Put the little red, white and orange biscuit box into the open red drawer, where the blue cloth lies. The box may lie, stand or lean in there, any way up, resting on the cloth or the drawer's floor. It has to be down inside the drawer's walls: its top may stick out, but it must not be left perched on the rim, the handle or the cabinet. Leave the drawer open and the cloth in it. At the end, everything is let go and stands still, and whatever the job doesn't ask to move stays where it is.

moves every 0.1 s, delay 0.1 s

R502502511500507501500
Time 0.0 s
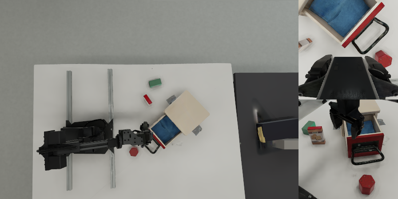C584 R493703238507600505512494599056

R504503523499516502500
R504505529499517503500
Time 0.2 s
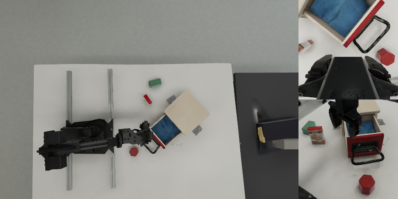C584 R493703241507600505521494598056

R505505529499516503500
R503504517499509502500
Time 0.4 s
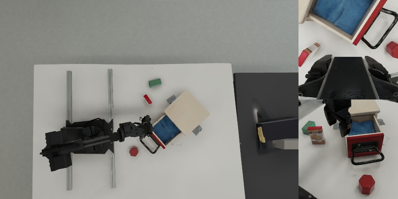C584 R494704247505600504533495594056

R503503515499507501500
R504503517498511501500
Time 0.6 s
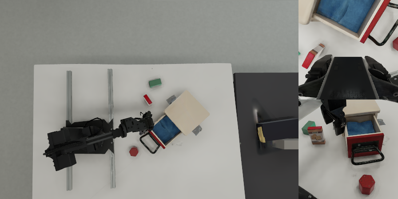C584 R494705250504600503539495592056

R503503518499510502500
R503502510499505502500
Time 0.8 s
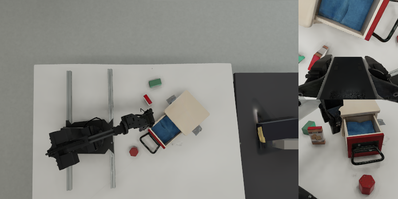C584 R495706254503600502548497588056

R502502508499505502500
R502502510499507501500
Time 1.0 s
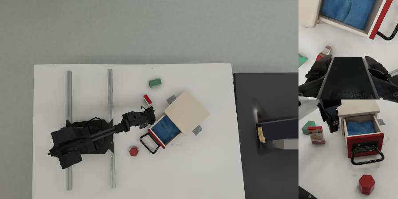C584 R495706255503600502550496587056

R502502510499505501500
R501502508499504501500
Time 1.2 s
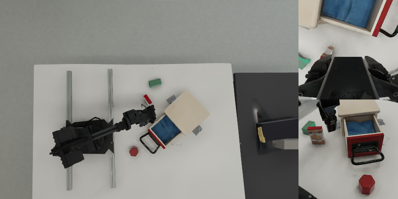C584 R496706257503600502554497584056

R501502508499505501500
R501502508499505501500
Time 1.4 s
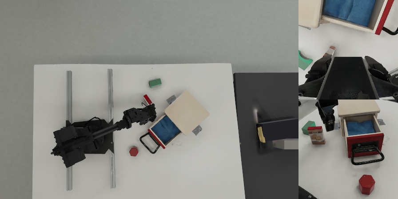C584 R496707259502600502557497582056

R502501508499505501500
R502501505499503501500
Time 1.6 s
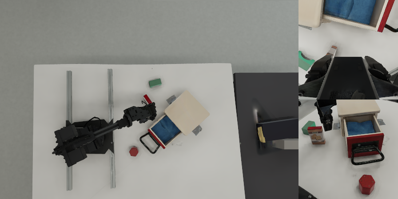C584 R496707260502600502560497580056

R501501502
hold
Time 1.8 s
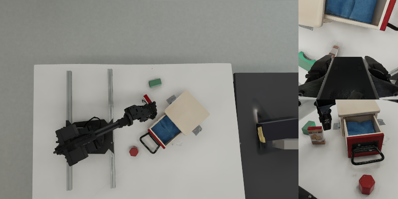C584 R496707261502600502560497580056

hold
hold
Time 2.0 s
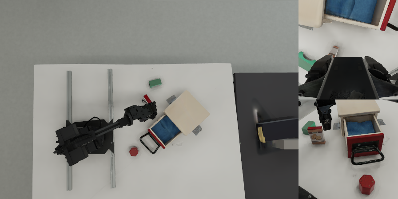C584 R496707261502600502560497580056

hold
hold
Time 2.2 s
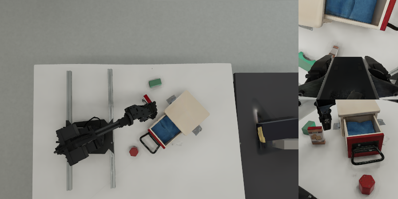C584 R496707261502600501560498580056

hold
hold
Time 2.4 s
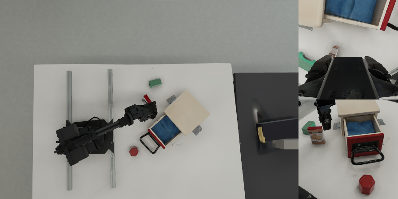C584 R496707261502600501560498580056

R499501511500507500500
R500503522500513500500
R500506528500513500500
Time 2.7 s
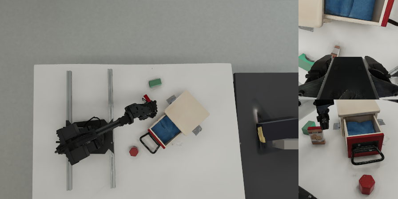C584 R496707264502600501567498574056

R499509528500514501500
R500516523500512500500
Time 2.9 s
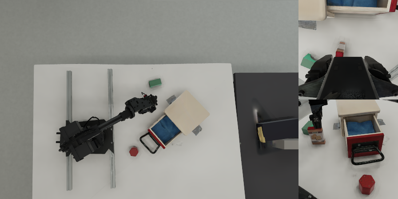C584 R496709269501600501575499566056

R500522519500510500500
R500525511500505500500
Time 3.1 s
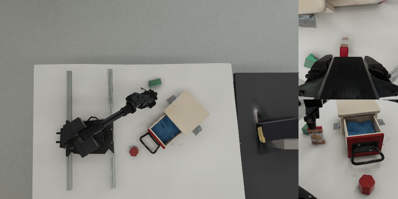C584 R496712274500600500580500559056

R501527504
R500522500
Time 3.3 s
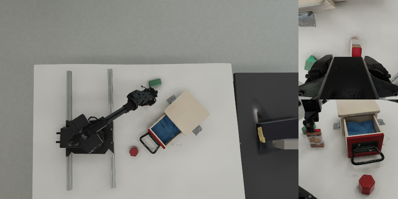C584 R497717277502600501582498557056

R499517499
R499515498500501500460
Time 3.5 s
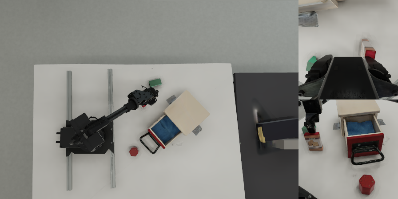C584 R498717277505600503582494557056

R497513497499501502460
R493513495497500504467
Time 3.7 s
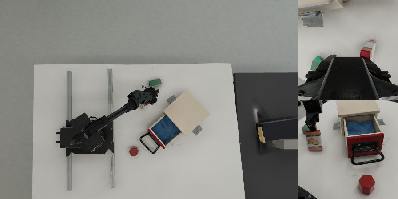C584 R497722276502600501582498557023

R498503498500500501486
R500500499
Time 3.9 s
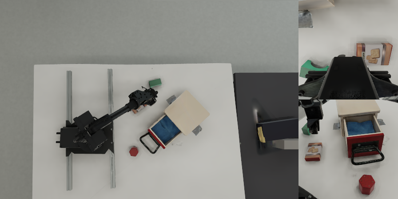C584 R497722276501600500582499557011

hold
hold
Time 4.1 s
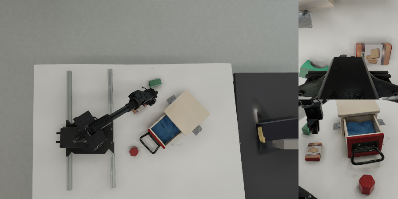C584 R497723276501600500582499557008

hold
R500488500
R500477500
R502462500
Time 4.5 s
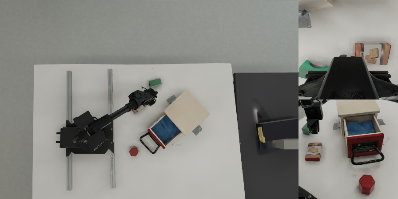C584 R496721276500600499582501557008

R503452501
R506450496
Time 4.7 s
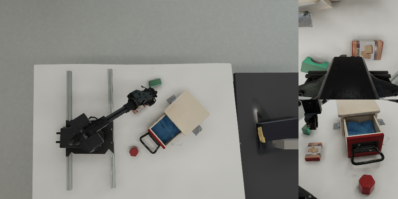C584 R496714275499600499582502557008

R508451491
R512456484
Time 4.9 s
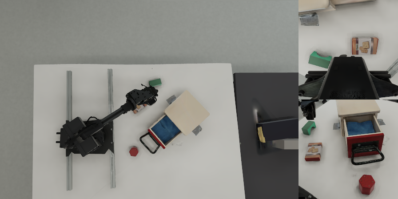C584 R497702274499600499582502558008

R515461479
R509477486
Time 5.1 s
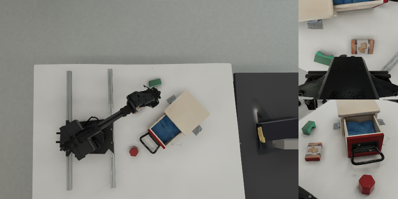C584 R499697271499600499581501558008

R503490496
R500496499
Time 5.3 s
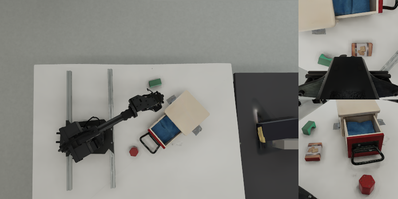C584 R501693268500600500583500557008

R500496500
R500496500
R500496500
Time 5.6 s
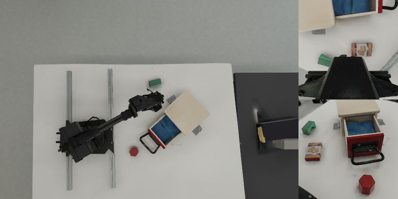C584 R501693268500600500583500557008

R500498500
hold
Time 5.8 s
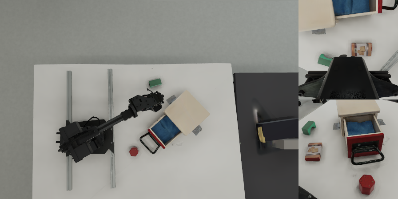C584 R501693268500600500582500557008

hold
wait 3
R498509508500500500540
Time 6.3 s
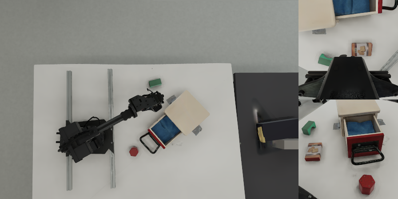C584 R501693268500600500582500557008

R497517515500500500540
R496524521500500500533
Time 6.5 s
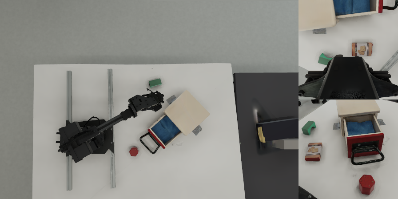C584 R501693271503600501582497557041

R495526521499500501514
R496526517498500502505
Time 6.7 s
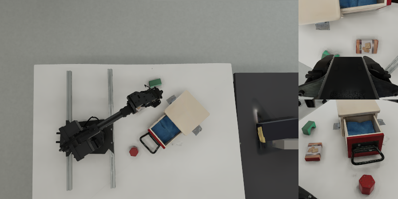C584 R500697275503600502582497557054

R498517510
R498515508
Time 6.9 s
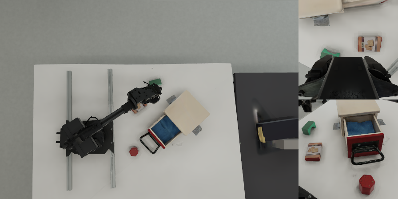C584 R500700278502600501582498557055

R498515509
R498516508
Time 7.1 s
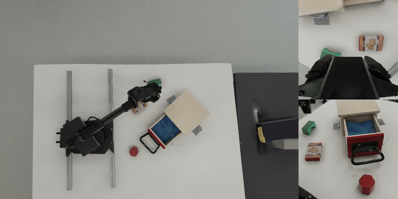C584 R500701279502600502582497557055

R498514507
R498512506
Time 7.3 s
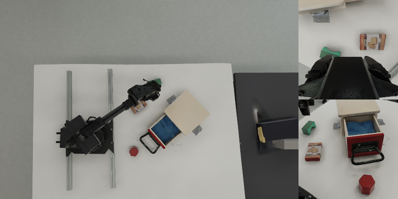C584 R499703281502600501582497557055

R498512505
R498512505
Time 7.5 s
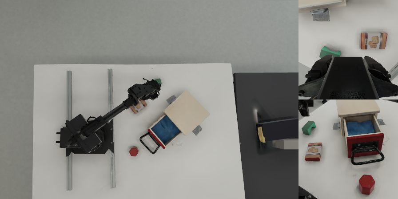C584 R499704281502600502582497557055

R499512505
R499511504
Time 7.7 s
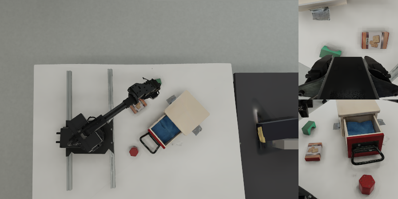C584 R499705283502600502582497557055

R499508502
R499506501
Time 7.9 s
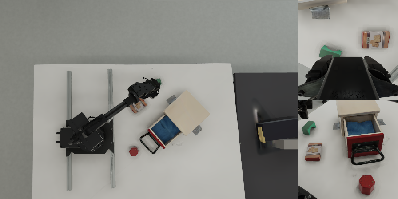C584 R499706283502600501582498557055

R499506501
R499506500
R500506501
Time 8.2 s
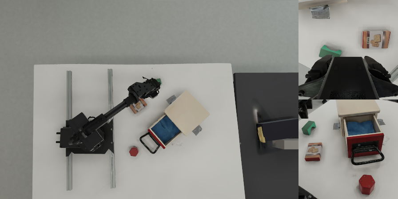C584 R499706283502600501582498557055

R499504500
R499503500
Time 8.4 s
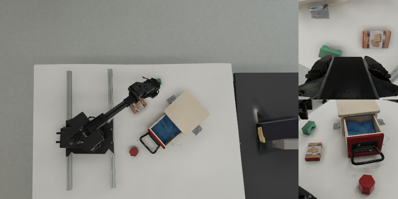C584 R499707283501600501582498557055

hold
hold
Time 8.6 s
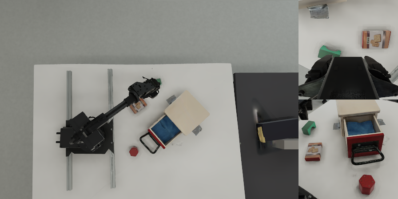C584 R499707283501600501582499557055

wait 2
R496500497498492500500
R492500494496484501500
R489500492495481501500
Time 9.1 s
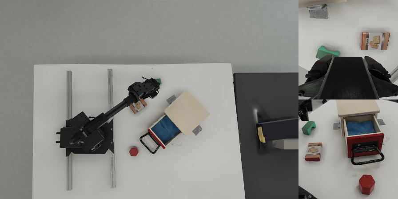C584 R497709282501600498576501565055

R489498492495481501500
R489496492496481501500
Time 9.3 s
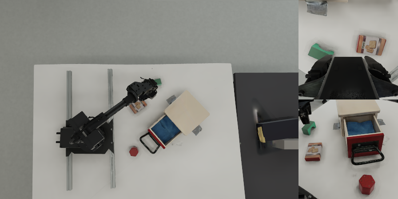C584 R495710281500600494566505575055

R489495492496482500500
R489497492495482500500
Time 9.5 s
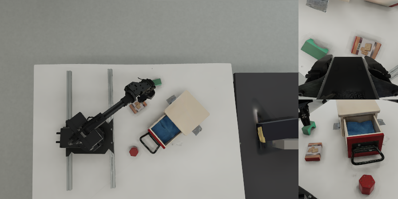C584 R494710280501600492558506581055

R488498493495481501500
R489498493496481501500
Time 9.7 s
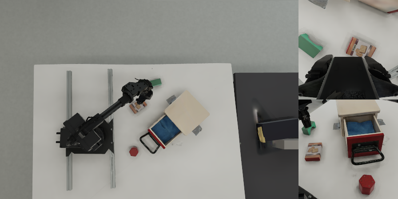C584 R491711278502599487544511589055

R490498492496482500500
R489499492496481500500
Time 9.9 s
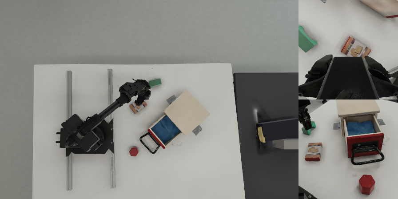C584 R489711276503599483531515594055

R489500493496481501500
R491501493496481500500
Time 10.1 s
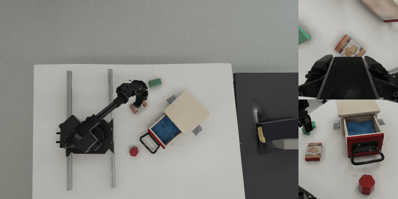C584 R487712274504598480518520596055

R493503495496481500500
R493505496496481500500
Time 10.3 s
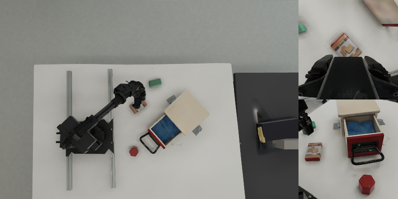C584 R485713273506597477504523597055

R494506496496481500500
R496507497496482500500
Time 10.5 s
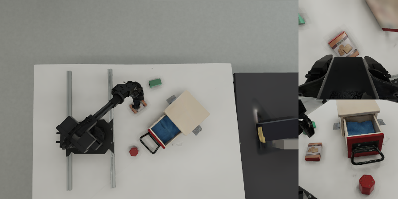C584 R484714272508596475494526596055

R498508499496482500500
R499510500496481501500
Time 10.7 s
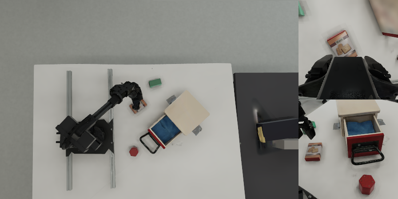C584 R484716272512596474481528594055

R500511499496481501500
R499513499494481501500
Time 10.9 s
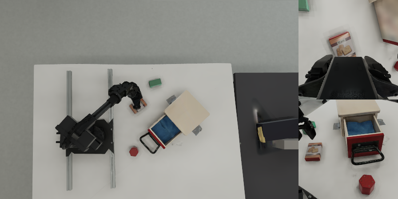C584 R484718272517595473465531589055

R499513499494481501500
R499517500496485501500
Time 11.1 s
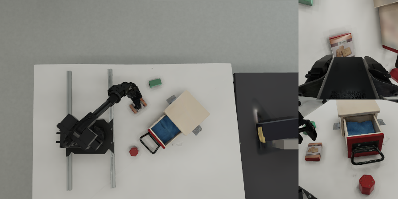C584 R484721272520594472453534581055

R499521499497489501500
R499522499497494501500
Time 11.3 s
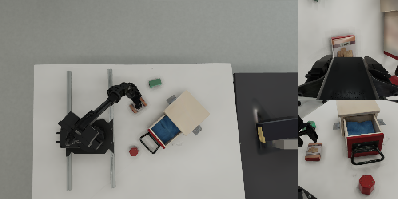C584 R484725272523593472447536577055

R499521499
R501512497
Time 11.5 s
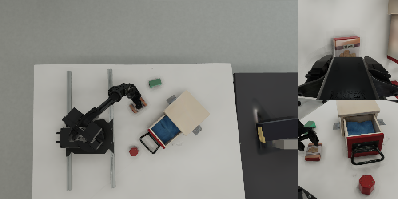C584 R484729272523593472445536575055

R502504495
R504500495501500501500
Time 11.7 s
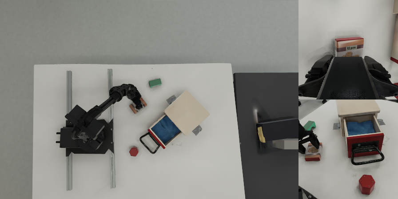C584 R484730272523593471444537575055

R504500494
R505501494507501505500
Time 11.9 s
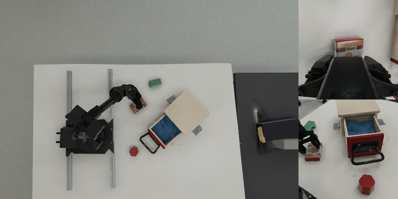C584 R485731271522593472444536575055

R504502495512501509500
R502502495514503510500
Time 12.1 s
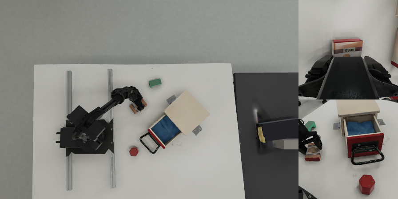C584 R485732270518595476440530574055

R503500498515502509500
R503500499514502509500
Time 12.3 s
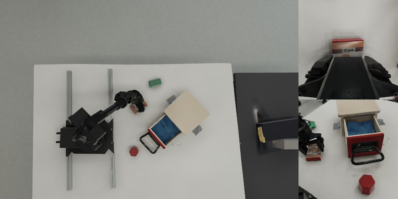C584 R485733269510598486438518577055

R503500499514503509500
R501499500509503504500
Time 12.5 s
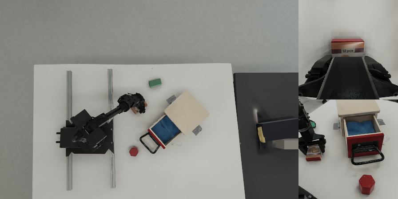C584 R485734269503600495437505578055

R501498501503503500500
R500497502501501500478
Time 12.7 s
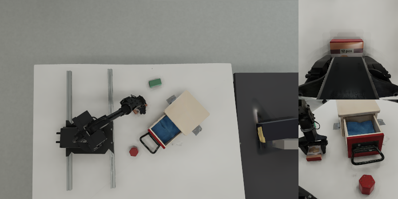C584 R485734269500600499438501579055

R501497502501501500478
R501497502501501499485
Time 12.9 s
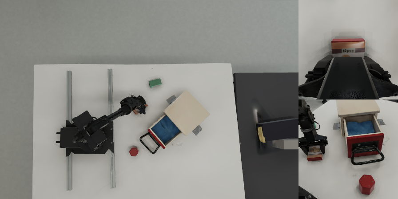C584 R485734269500600499438501579049

R501497501501501499485
R501497501501501500485
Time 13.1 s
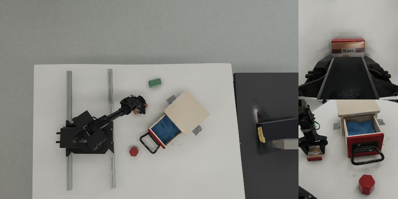C584 R485734269500600499439501579049

R501482501
R501467501
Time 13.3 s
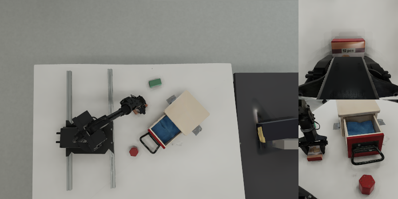C584 R485734269500600499439501579049

R503454500
R507446499502500498490
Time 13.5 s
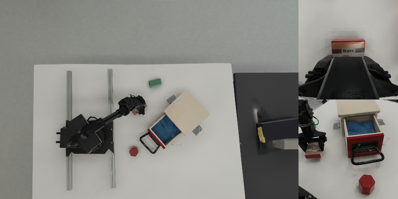C584 R484725268498600498439501579049

R513447493502500498490
R518452488502501498490
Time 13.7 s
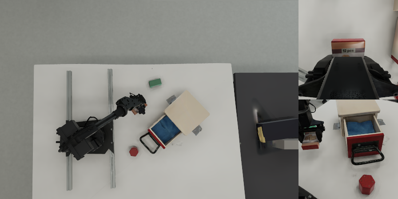C584 R485717268499600498438501579049

R513472491502502498490
R505488497
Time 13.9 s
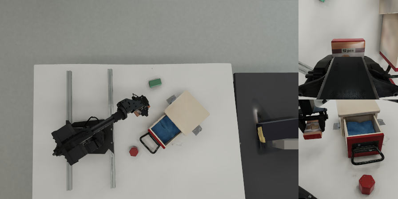C584 R490708265501600499440501580049

R500497500
R500498500
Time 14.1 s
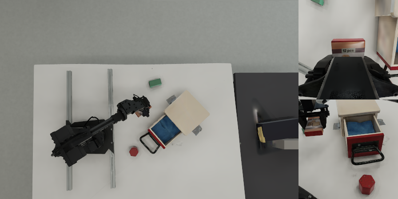C584 R490708265501600499439501580049

R500498500
R500497499
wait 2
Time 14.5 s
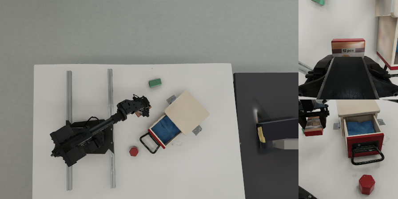C584 R490707265501600500439501579049

hold
hold
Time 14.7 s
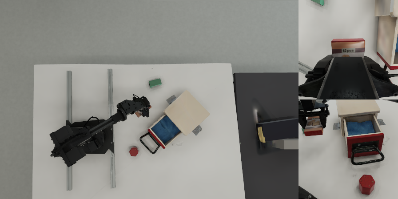C584 R490707265501600500439501580049

R511500490500499501490
R522500481500498500490
R527501475500499500490
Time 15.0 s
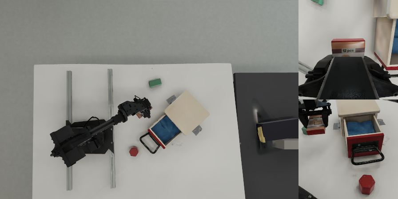C584 R492706263502600501438501578049

R527504475
R523505478499500502490
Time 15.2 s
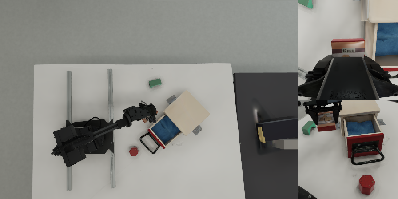C584 R499705256503600501436501577049

R523505479499499502490
R525505477499498502490
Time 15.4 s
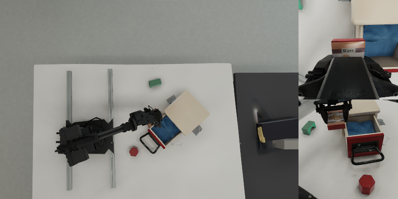C584 R504705252503600500435501576049

R523505478
R520511480500500501490
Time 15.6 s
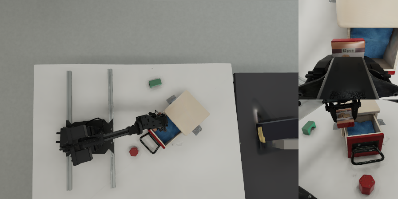C584 R508705248502600500434502575049

R518516483500498501490
R515517485
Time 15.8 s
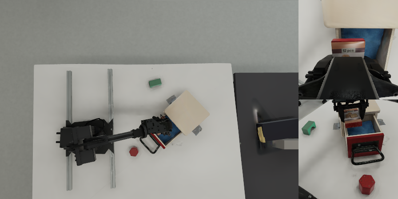C584 R511707245501600500433501574049

R513514489
R508514494
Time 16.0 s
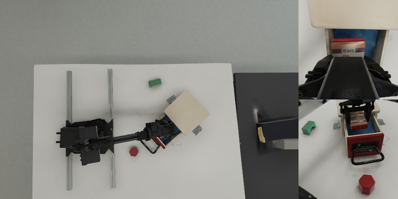C584 R514710241501600500433501574049

R504516498
R502516499
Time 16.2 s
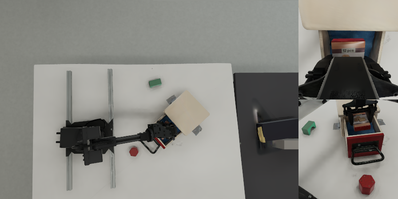C584 R516711241502600500433501574049

R501514498
R501513499
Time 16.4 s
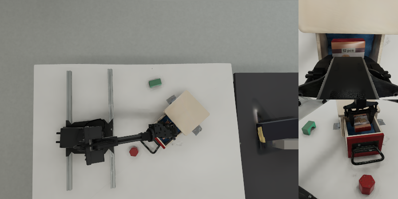C584 R517712241502600500433502574049

R500513499
R500513499
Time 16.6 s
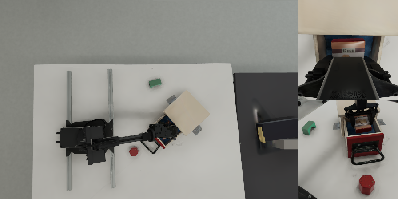C584 R517714240503600500433502574049

R500513500
R500509500
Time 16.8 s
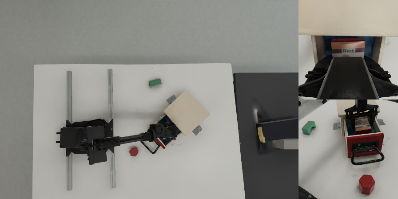C584 R517716240503600500433502574049

R499507499
R498506499
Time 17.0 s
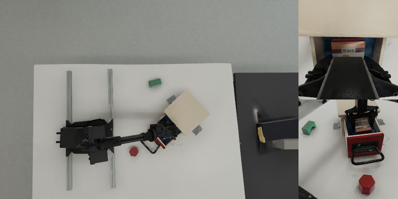C584 R517716240502600500433502574049

R499506500
R499506500
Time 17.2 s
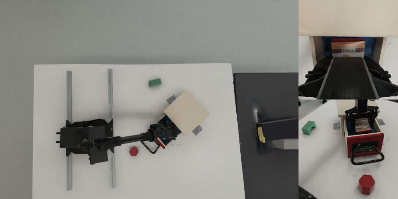C584 R517716240502600500433501574049

R500505500
R499504500
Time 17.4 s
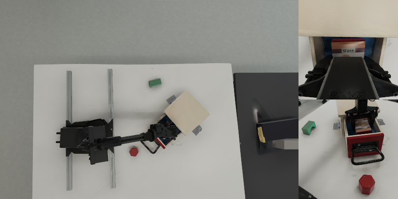C584 R517717240502600500433501574049

R499503500
hold
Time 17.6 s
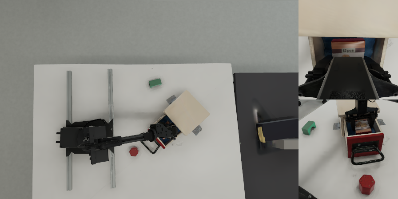C584 R517717240502600500433501574049

hold
R500500500500499500514
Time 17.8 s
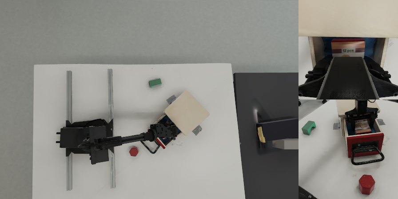C584 R517717240501600500433501574049

R500500500500499500507
R500500500500500500505
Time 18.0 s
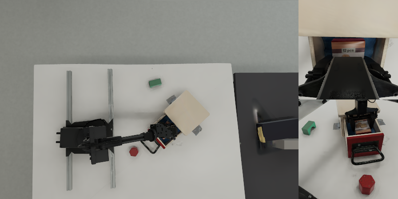C584 R517717240501600500432501574052

hold
hold
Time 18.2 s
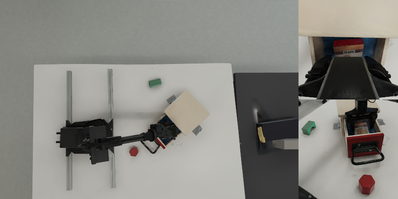C584 R517717240501600500432501574055

hold
R499483500
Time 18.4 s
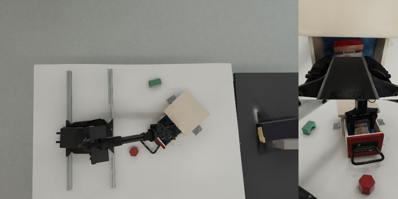C584 R517717240501600500432501574055

R498467500
R483457498
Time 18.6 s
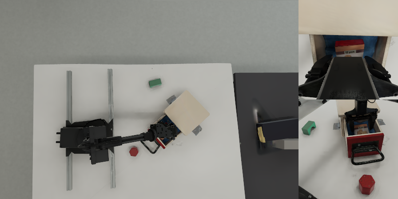C584 R515715240497600500432498574055

R472450497
R464454496
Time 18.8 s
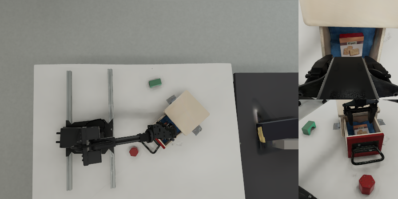C584 R513707240500600500432500574055

R462459496
R477475498
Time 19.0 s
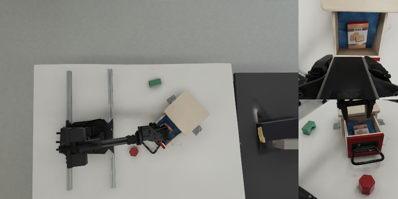C584 R505699239500600500433500574055

R493489499
R497497500
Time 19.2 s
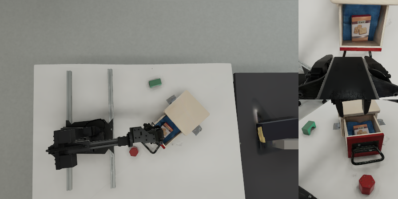C584 R502694239502600500433501574055

R498498500
R498499500
R498498500
R498498500
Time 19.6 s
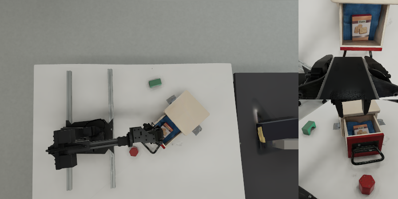C584 R501694239502600500433501574055

hold
hold
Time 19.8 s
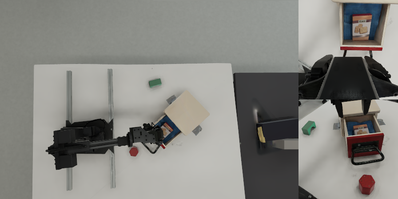C584 R501694239501600500433501574055

hold
hold
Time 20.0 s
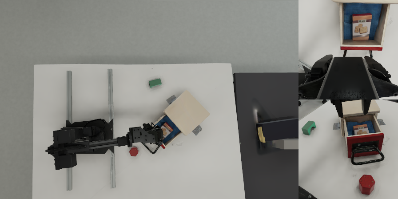C584 R501694239501600500433501574055

hold
hold
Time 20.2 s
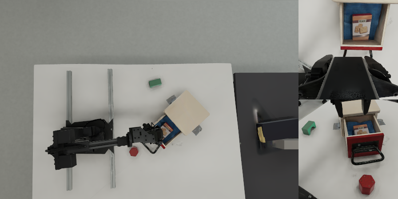C584 R501694239501600500433501574055

hold
hold
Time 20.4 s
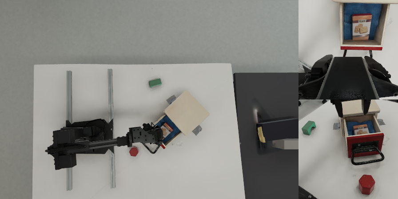C584 R501694239501600500433501574055

hold
hold
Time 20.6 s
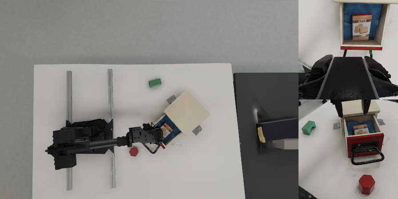C584 R501694239501600500433501574055

hold
hold
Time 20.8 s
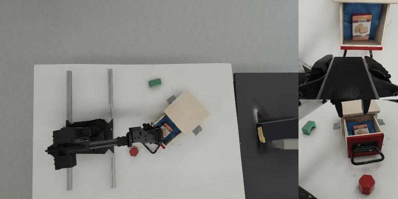C584 R501694239501600500433501574055

hold
hold
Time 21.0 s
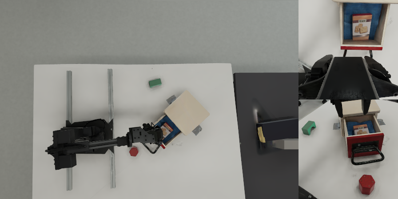C584 R501694239501600500433501574055

done
